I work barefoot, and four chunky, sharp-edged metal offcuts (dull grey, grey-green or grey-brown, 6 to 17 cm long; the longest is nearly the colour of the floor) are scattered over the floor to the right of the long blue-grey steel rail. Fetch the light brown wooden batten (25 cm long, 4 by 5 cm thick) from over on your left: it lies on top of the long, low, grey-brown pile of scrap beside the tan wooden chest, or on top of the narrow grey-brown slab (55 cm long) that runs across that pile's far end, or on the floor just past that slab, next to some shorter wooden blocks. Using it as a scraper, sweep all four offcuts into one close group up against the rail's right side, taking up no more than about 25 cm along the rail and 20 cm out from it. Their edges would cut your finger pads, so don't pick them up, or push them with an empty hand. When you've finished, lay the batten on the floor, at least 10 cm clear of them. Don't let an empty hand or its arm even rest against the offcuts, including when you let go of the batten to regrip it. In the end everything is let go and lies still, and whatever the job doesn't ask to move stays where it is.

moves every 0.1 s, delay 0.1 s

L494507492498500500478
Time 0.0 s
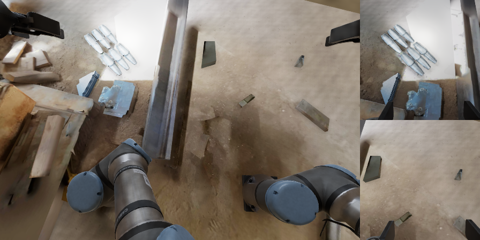C573 R593586322502587549600498498087 L412583328502586551600501496088

L488513483497500500478
L477527467494500500478
L467538453491500500490
L459548440489500501490
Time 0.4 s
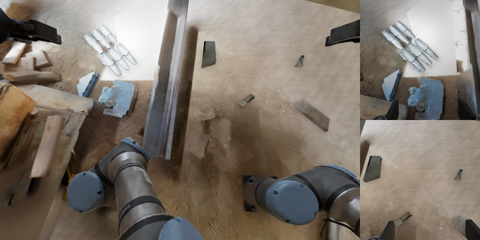C573 R593586322502587549600498498087 L410585326502587549600501496076

L453555432487500501500
L450559426486501501500
L448562423485501500500
L447563421485501500500
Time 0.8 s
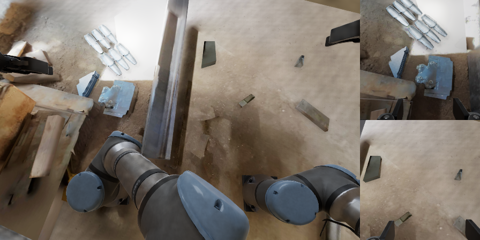C573 R593586322502587549600498498087 L399598309501592539600501496066

L447563421485500500500
L447563420485500500500
L447563420485500500500
L447563420485500500500
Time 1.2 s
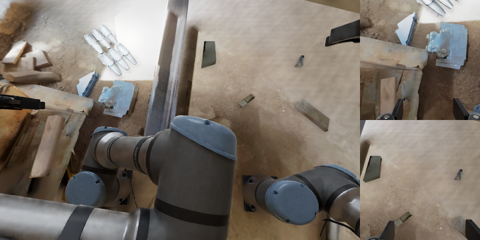C573 R593586322502587549600498498087 L386613290501596527600501495066

L446563420485501500500
L446564420485501501500
L446564420485501501500
L449562424487500501500
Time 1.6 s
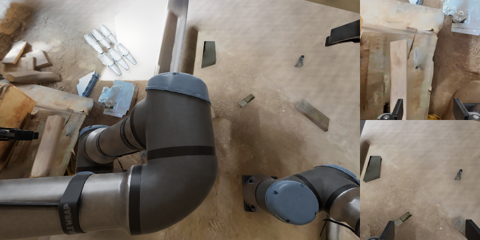C573 R593586322502587549600498498087 L373628271500599515600500495066

L452559428488500500500
L459552437490500500500
L464546446492500500500
L473536458494500500500
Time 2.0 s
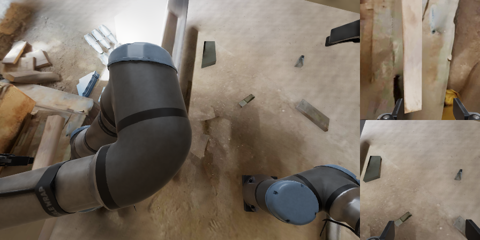C573 R593586322502587549600498498087 L362641255500600506600500495066

L479528468495500500500
L487518479497500500500
L492511487
L496506493
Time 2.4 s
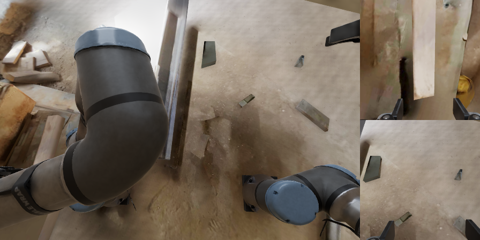C573 R593586322502587549600498498087 L356649245500600501600500495066

L498503497
L500502498
hold
hold
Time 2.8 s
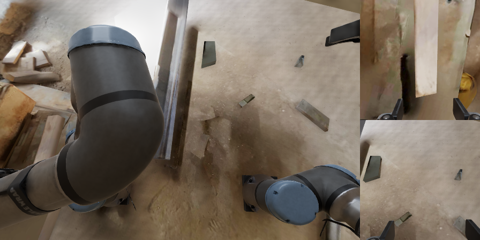C573 R593586322502587549600498498087 L355650243500600500600500495066

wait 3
L500512505
L500523510
L500537515
L500547518
L500549516
L501548513
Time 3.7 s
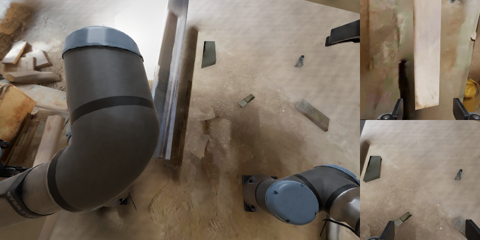C573 R593586322502587549600498498087 L355657246500600500600500495066

L501541510
L501535507
L501522505500500500486
L501511503500500500486
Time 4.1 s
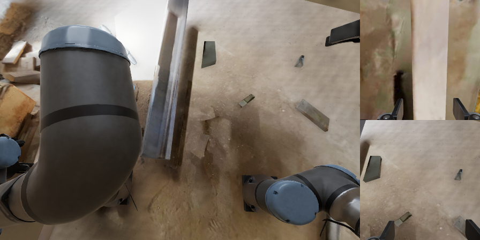C573 R593586322502587549600498498087 L355668249500600500600500495066

L500503502500500500460
L500498501500500500460
L500497501500500500460
L500497501500500500460
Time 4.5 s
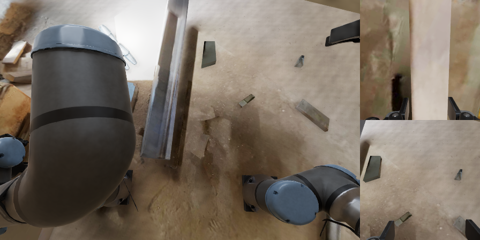C573 R593586322502587549600498498087 L355670249500600500600500495052

L499497500500500500460
L499498500500500500463
L499498500500500500463
L499499500500500500463
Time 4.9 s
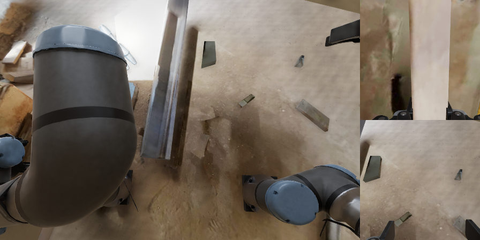C573 R593586322502587549600498498087 L355670249500600500600500495037

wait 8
L501487501
L503475501
L505458502
L507444503
L512443515500503500490
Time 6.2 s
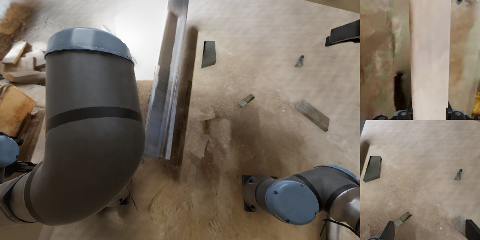C573 R593586322502587549600498498087 L356665249500600500600500495037

L517445528500505500490
L527459551500509500490
L534471570500513500490
R493506503497505500478 L544483583500516500490
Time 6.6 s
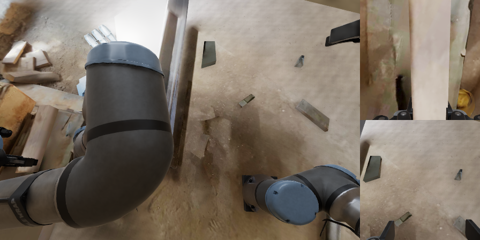C573 R593586322502587549600498498087 L358653254500600500600500492037

R487511506494509501478 L552491591500519500490
R476520511490516501478 L562497591500521500490
R468526515486521502490 L570500589500522500490
R462531517484525503487 L578501584500523500490
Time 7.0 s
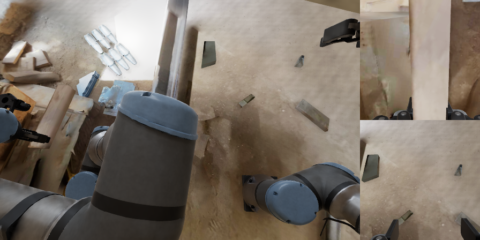C573 R590588323505589545600499492072 L370649277500600500597500476037

R459534519483527504500 L585501578500524500490
R457535519483529505500 L592501571500524500490
R456536519483529506500 L596501565500525500490
R456536519483530508500 L601501558500525500490
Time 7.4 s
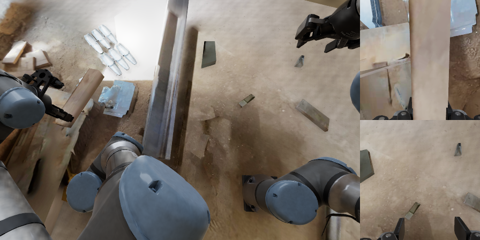C573 R580596327510595530596499470065 L389649297500600500590500457037

R455536520483530509500 L603502553500525500490
R455536520483530510500 L606502547500525500490
R455536520484530511500 L608502543500524500490
R455536520485529512500 L611502538500524500490
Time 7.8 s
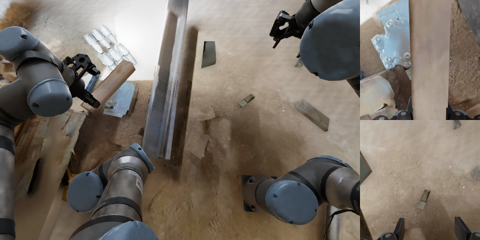C573 R571604331510598515587499450065 L409649310500600500581499442037

R455536520486530513500 L612502534500524500490
R455536521487530514500 L613502531501524500490
R454536521488530515500 L614502529501524500490
R454536522488530515500 L614501528501524500490
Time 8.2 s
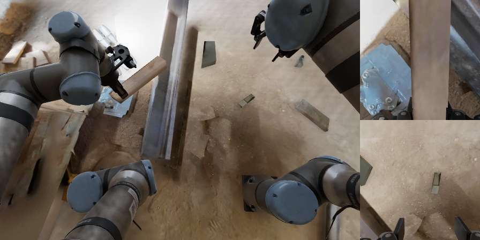C573 R559614336500600500570500429065 L438650321500600499566499425037

R454536522489529516500 L614501528500524500490
R454536522490529517500 L614502527500524500490
R454535522491529517500 L614502527500524500490
R458534520493528516500 L609502526500523500490
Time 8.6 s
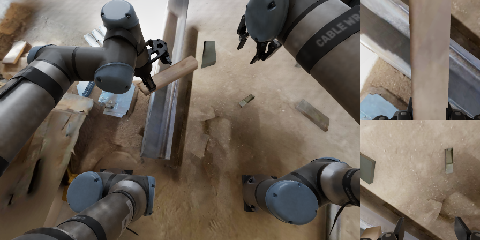C573 R547622341486599492550500414065 L465650329500600500550500413037

R461532519494526515500 L604502525500522500490
R468526515496521513500 L591502521500519500490
R475521512497517510500 L579502519500516500490
R483514508498511507500 L561502514500513500490
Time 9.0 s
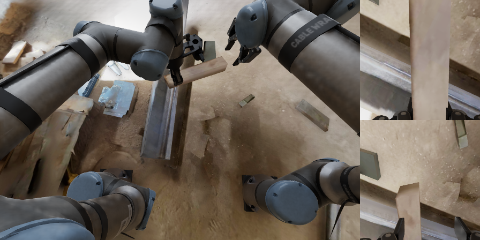C573 R538630345472596491531500405065 L490650336500600500533500406037

R490508505499507504500 L547502511500510500490
R495505503499504502500 L530501506500506500490
R498503502 L518501504500504500490
R499502501 L509500502
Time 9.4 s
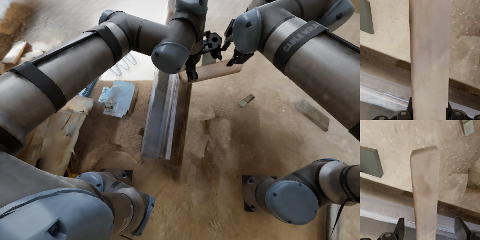C573 R534632346467594492524500403065 L502651339500600500524500403037

L504500501
hold
hold
hold
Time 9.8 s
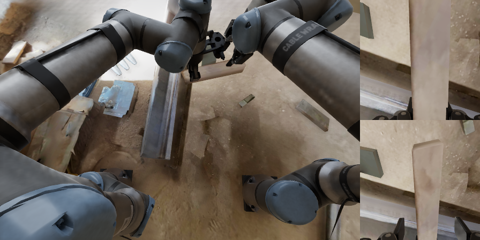C573 R534633346467594492523500403065 L504650339500600500523500403037

hold
R497508499
R493515499
R488527498
R483535497
R482538496
R482539496
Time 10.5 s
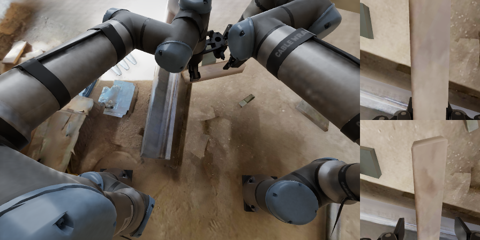C573 R532638346467594492523500403065 L504650339500600500523500403037

R485532497
R488526497
R492516498500499500486
R495509499500499500486
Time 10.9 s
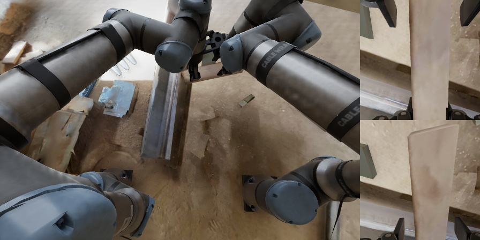C573 R528646345467594492523500403065 L504650339500600500523500403037

R497503499500499500460
R498500500500499500460
R498499500500500500460
R499499500500500500460
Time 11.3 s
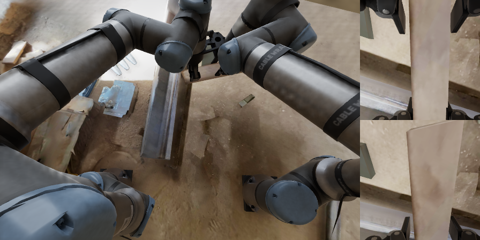C573 R527648345467594492523500403047 L504650339500600500523500403037

R499499500500500500460
R499499500500500500461
R499499500500500500461
R499499500500500500461 L500500500500500500540
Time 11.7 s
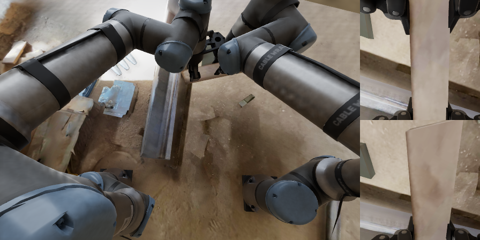C573 R527648345467594492523500403039 L504651339500600500523500403037

L500500500500500500540
L491492498500500500540
L482483496500500500540
R511500503 L469469496501499498540
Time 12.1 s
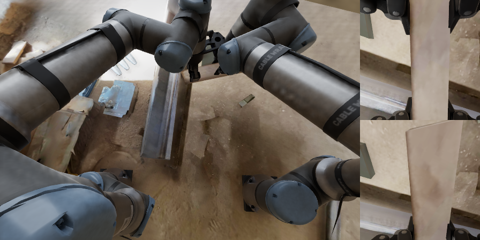C573 R527648345467594492523499403039 L503650339500600500523500403049

R523502505500499500490 L459457497501498496532
R547505512500494500490 L456444509503494488517
R566508517500489500490 L456435521505490481510
R583511524500479500490 L460428536508486472507
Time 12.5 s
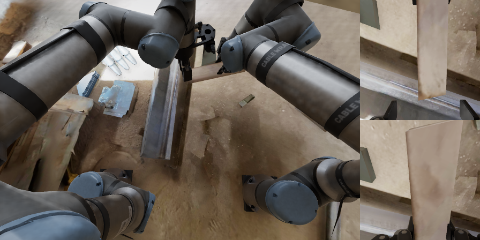C573 R532648346467594491525499403039 L495641339504600501525500403083

R595514528500471501490 L465424548511483466500
R599516531500463501490 L469425553513482464500
R600517533500457501490 L473427556515481464500
R598518533500454501490 L477435551515483468500
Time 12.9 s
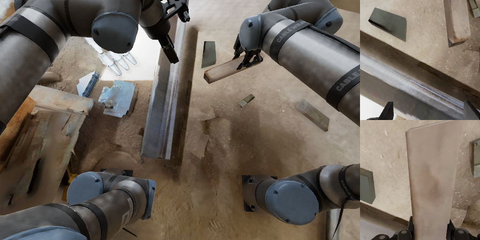C573 R553651353470594484545500411039 L486624349528595511538499407087

R595518533500452501490 L480443546514485472500
R593518533500451500490 L484455536512488478500
R592518533500450500490 L488465527509491483500
R592518533499450500490 L492477518506494489500
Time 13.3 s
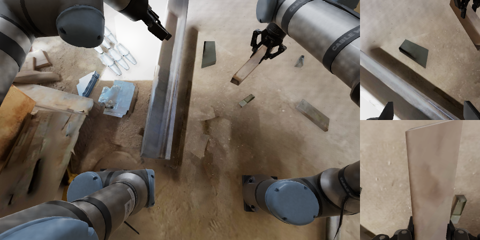C573 R575655362478594474576500435039 L481610360548584527550500413087

R592518534499450500490 L495486510504497494500
R592518534499450500490 L497492506502498497500
R592518534499450500490 L499496503
R592518534499450500490 L499498501
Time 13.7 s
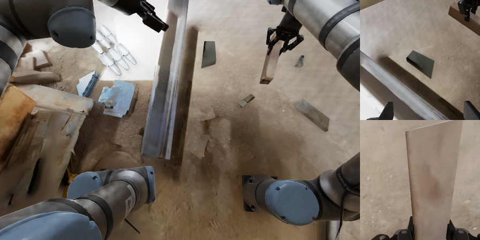C573 R596659371490594467596500471039 L479606363552579532553500415087

R592517534499450500490
R592517534499450500490
R592517534499450500490
R591518534499450500490
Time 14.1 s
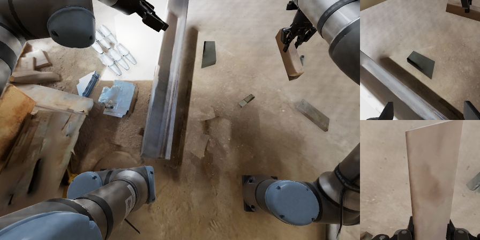C573 R618663380504594466599500513039 L479605364552579532553500415087

R591518535499450500490
R587517534500452500490
R583516532500455500490
R572514528500461500490
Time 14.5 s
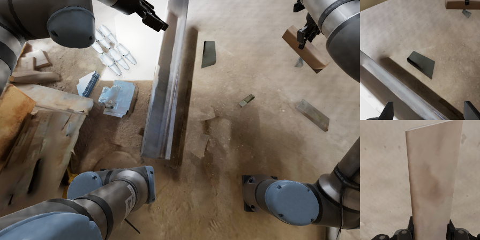C573 R639668389517594471586500552039 L479605364552579533553500415087

R563512524500466500490
R549510518500474499490
R538507514500480499490
R526505509500487499490
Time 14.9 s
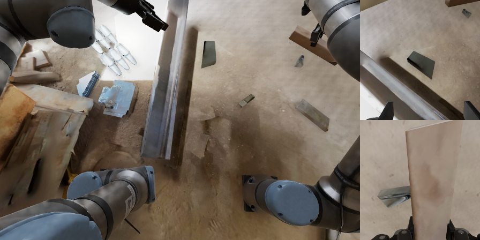C573 R654671396525594477567500574039 L479605364552579533553500415087

R516503505500492500490
R510502503500496500490
R506501501
R504501500
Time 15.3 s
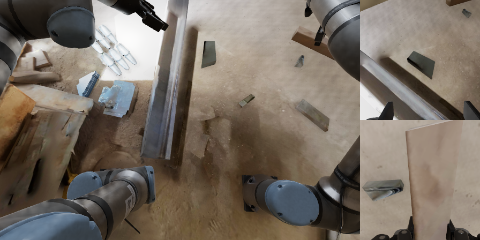C573 R658671398527594479560500580039 L479605364552579533553500415087

R503501500
R502501500
R502501500
R502501500
R502501499
R502500499
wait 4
R499512500
R497523502
R495531502
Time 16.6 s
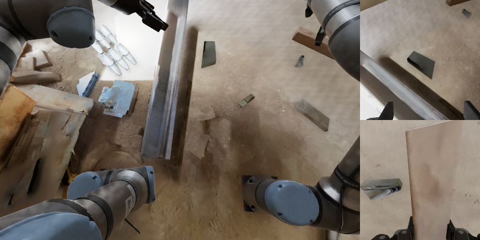C573 R659672398527594480560500580039 L479605364552579533553500415087

R493537502500501501490
R487530495500504501490
R482522487500508501490
R470513475500514501490
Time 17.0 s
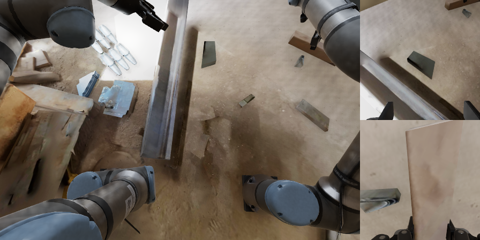C573 R658680398527594479561500579039 L479605364552579533553500415087

R460507464500519500490
R451501458501521500490
R444499454501521500490
R440499453500519500490
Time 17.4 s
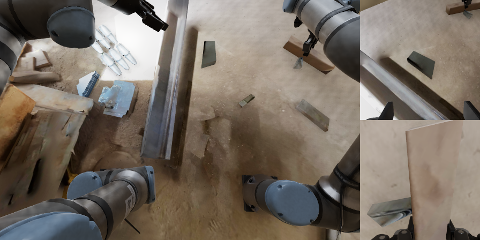C573 R649682390523594476571500570039 L479605364552579533553500415087

R437499453500517500490
R435499454500513500490
R434498454500510500490
R434498455500506500490
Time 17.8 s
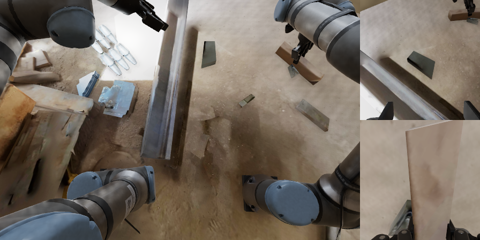C573 R637682380520594473580500560039 L479605364552579533553500415087

R434498455
R437499457500500500490
R440499459501497500490
R450498465501497500490
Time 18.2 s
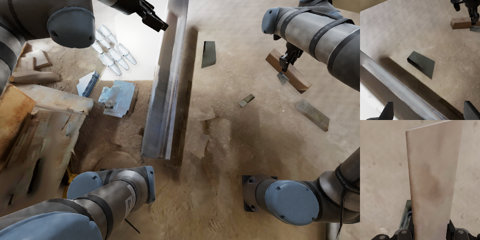C573 R620682367519594472583500556039 L479605364552579533553500415087

R459497472501496500490
R475485483
R487474492
R499465497
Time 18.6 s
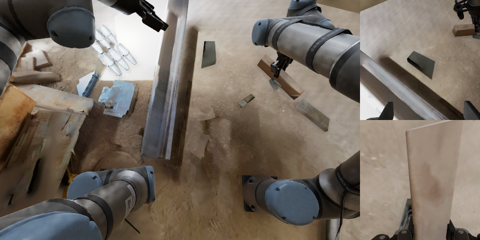C573 R610681360520594473581500559039 L479605364552579533553500415087

R507460499
R523464492500501500490
R538471482500502500490
R557482468500504500490
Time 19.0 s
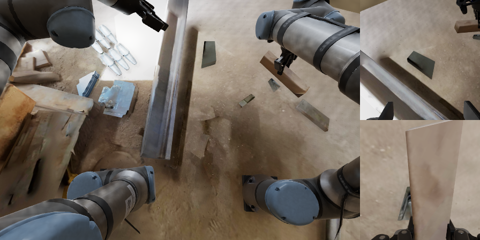C573 R611674359520594473580500559039 L479605364552579533553500415087

R572491456500505500490
R582499446500506500490
R588503442500506500490
R587505442500506500490
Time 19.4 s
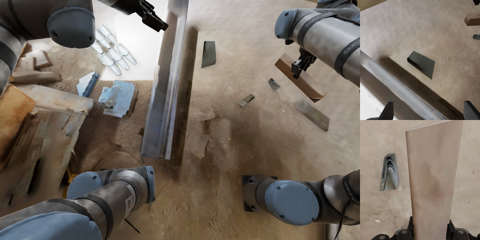C573 R628670350519594472583500556039 L479605364552579533553500415087

R584505443500505500490
R573505450500504500490
R564504456500504500490
R549503466500503500490
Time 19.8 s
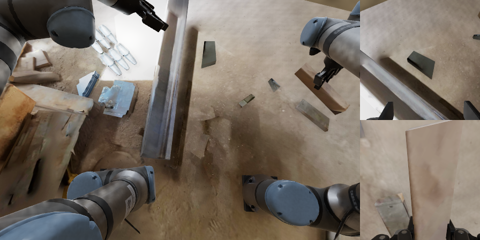C573 R648672338517594471585500552039 L479605364552579533553500415087

R538502474
R525501483
R515500490
R508500495
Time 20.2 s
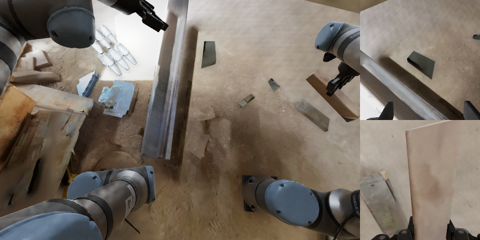C573 R658672331517594471586500551039 L479605364552579533553500415087

R503500497
R501500499
hold
hold
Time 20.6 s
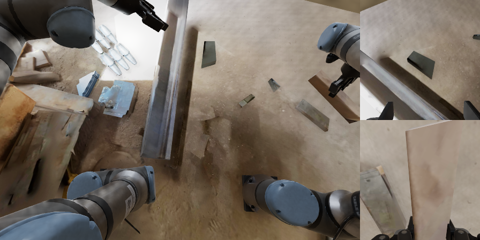C573 R660672330517594471586500550039 L479605364552579533553500415087

R498500501
R498500501
R498500501
R498499501
R499499501
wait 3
R502511499500502500490
R503523498501503500490
R504531497501504500490
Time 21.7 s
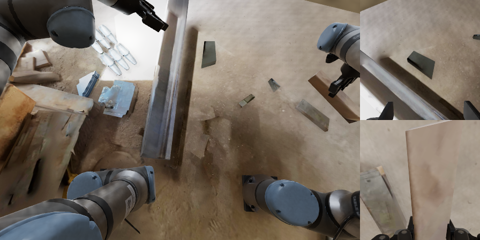C573 R660673330517594471586500550039 L479605364552579533553500415087

R503536495500505501490
R492528492500507501490
R480520490500510500490
R461512487500516500490
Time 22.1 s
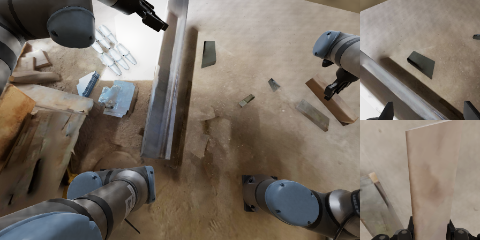C573 R660680329515594471588500547039 L479605364552579533553500415087

R444507485500521500490
R435503487500527500490
R431501488500531500490
R433501492500533500490
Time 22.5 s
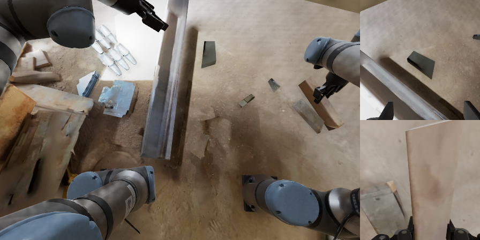C573 R649682326510594469595500532039 L479605364552579533553500415087

R437500496500535500490
R442500501500535500490
R445500505499535500490
R449500509499536500490
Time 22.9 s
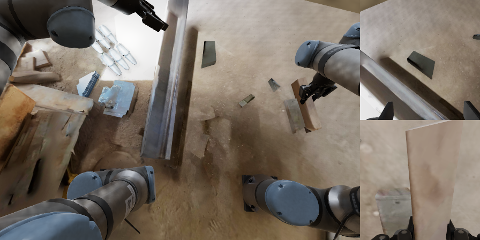C573 R634682324501595468600500504039 L479605364552579533553500415087

R451500512499536500490
R452500517500536500490
R452500521500536500490
R451500528500536500490
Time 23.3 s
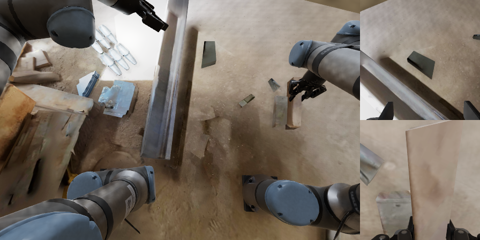C573 R623682326493594468598500478039 L479605364552579533553500415087

R450500534500536500490
R448500543500534501490
R446500550500532501490
R446501556500528501490
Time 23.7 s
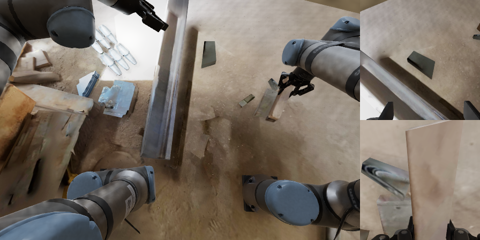C573 R611682333484595472587500450039 L479605364552579533553500415087

R447501560500524500490
R448501563500518500490
R450501566500513500490
R451501567500508500490
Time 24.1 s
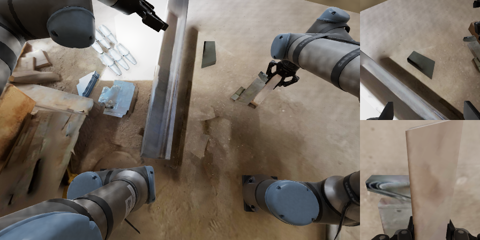C573 R596682347477595477572500431039 L479605364552579533553500415087

R452501568500504500490
R452501567500499500490
R451501567499496500490
R450501566499491500490
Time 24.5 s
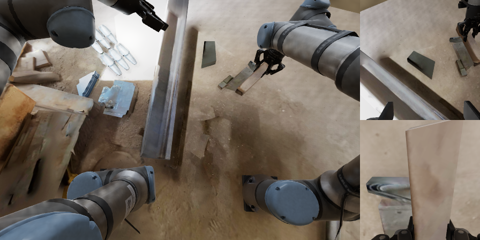C573 R585682363476595478569500428039 L479605364552579533553500415087

R449501565499488500490
R447501563500484500490
R445502561500480500490
R443502557500476500490
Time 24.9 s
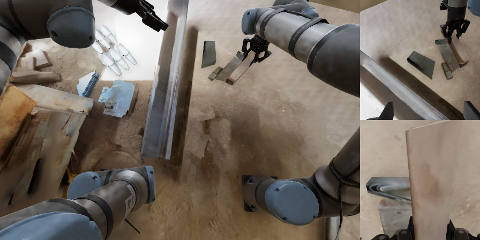C573 R572682379479594475575500434039 L479605364552579533553500415087

R440502555500473500490
R442502548500472500490
R443502542500472500490
R453502532499476500490
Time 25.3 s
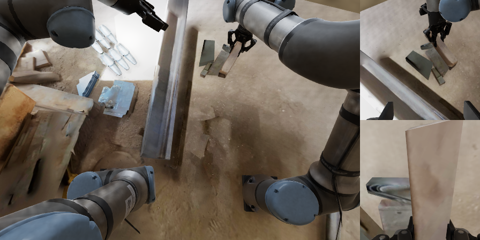C573 R560682391483595472586500449039 L479605364552579533553500415087

R462502524499480500490
R475502515499486500490
R485502508500492500490
R492501504500495500490
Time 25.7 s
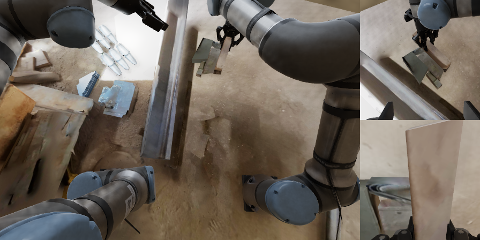C573 R548682398489594469594500467039 L479605364552579533553500415087

R496501502
R498501501
R499502501
R499502500
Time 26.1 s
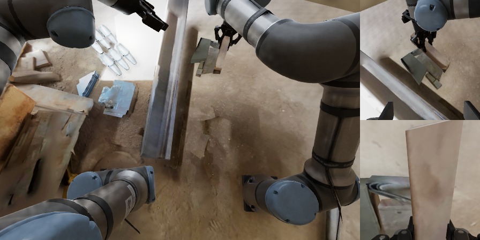C573 R547682399490594469595500470039 L479605364552579533553500415087

R500502500
hold
hold
hold
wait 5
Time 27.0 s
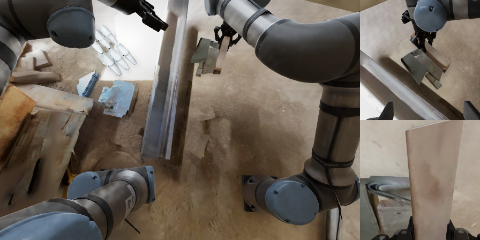C573 R547682399490594468596500470039 L479605364552579533553500415087

hold
R491499503500497500490
R483499507500493500490
R473499510500490500490
R466499512500487500490
R462499513500488500490
R460499513500488500490
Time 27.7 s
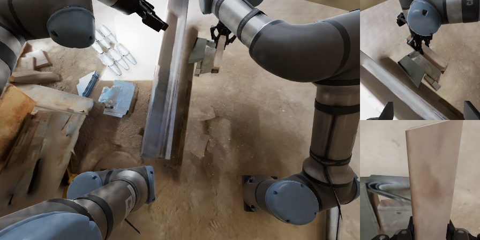C573 R541682401493594468597500477039 L479605364552579533553500415087

R465499511500491500490
R470500509500493500490
R479500506500496500490
R486500503
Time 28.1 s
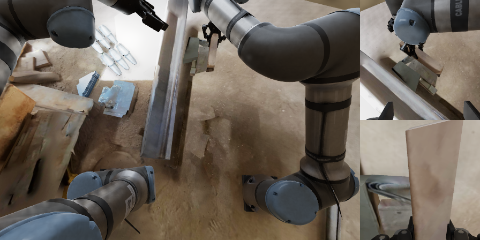C573 R533682403495594467599500485039 L479605364552579533553500415087

R492500502
R494500501
R495500500
R495500499
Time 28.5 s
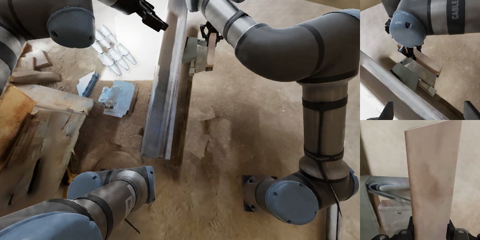C573 R531682404496594467599499487039 L479605364552579533553500415087

R496500499
R496500499
R508500498
R519499496
R540499494
R561497492
R574496491
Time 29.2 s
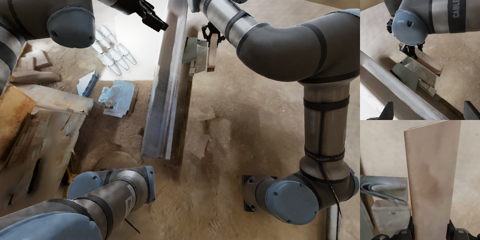C573 R535682403496594467599500487039 L479605364552579533553500415087

R580497490
R575499491
R568502492
R554504493
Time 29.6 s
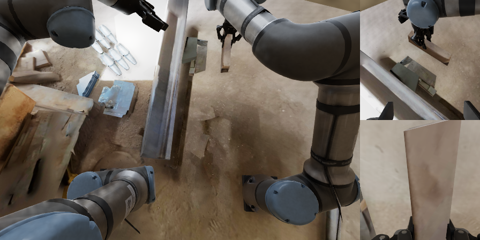C573 R553682402496594467599500487039 L479605364552579533553500415087

R542506495
R527504496
R517502498
R509500499
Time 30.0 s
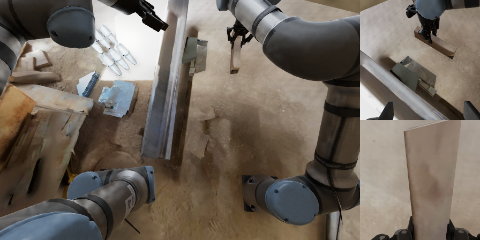C573 R564684401496594467599500487039 L479605364552579533553500415087

R505499499
R503499500
R502499500
hold
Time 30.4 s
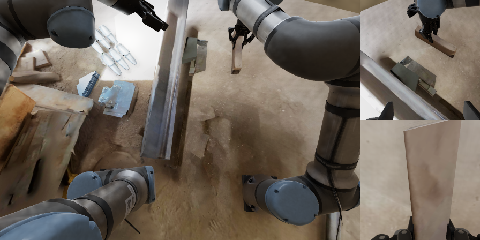C573 R565684401496594467599500487039 L479605364552579533553500415087

hold
R501499500500500500540
R501500500500500500540
R501499500500500500540
R501499500500500500540
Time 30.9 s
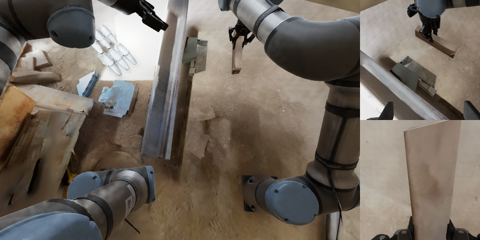C573 R565684401496594467599500487039 L479605364552579533553500415087

R501489502500500500540
R501480504500500500532
R501462507500500500516
R501446511500500500508
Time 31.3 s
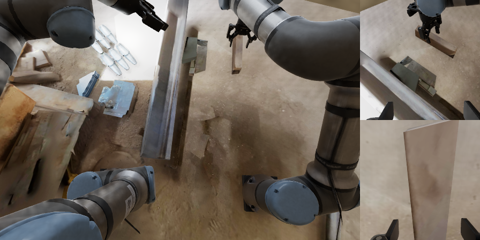C573 R565683401496594467599500487079 L479605364552579533553500415087

R502436513500500500508
R502431514
R502435513
R502441511
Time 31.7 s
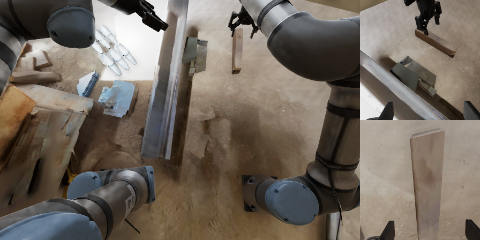C573 R566671404496594467599500487087 L479605364552579533553500415087

R501453509
R501464506
R500478504
R500487502
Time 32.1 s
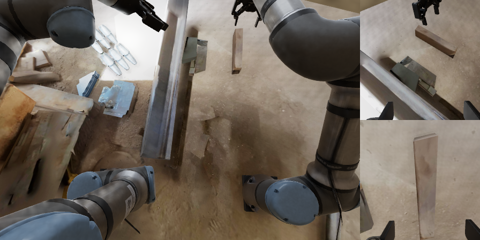C573 R566656406496594467599500487087 L479605364552579533553500415087

R500494501
R500498500
hold
hold
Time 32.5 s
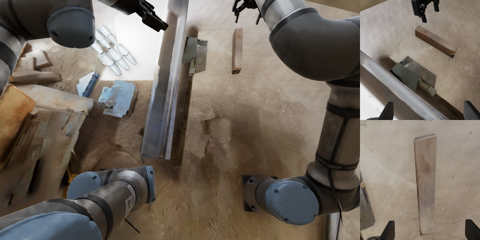C573 R566653407496594467599500487087 L479605364552579533553500415087

hold
hold
hold
hold
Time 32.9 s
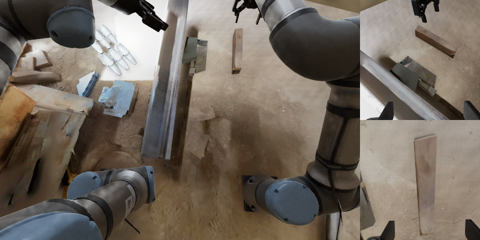C573 R566653407496594467599500487087 L479605364552579533553500415087

hold
hold
hold
hold
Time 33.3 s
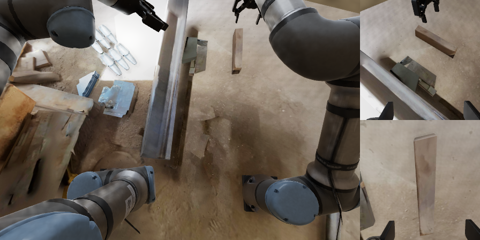C573 R566654407496594467599500487087 L479605364552579533553500415087

hold
hold
hold
hold
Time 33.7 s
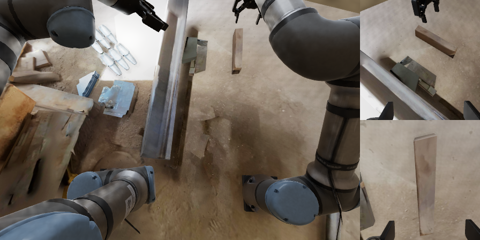C573 R566654407496594467599500487087 L479605364552579533553500415087

done
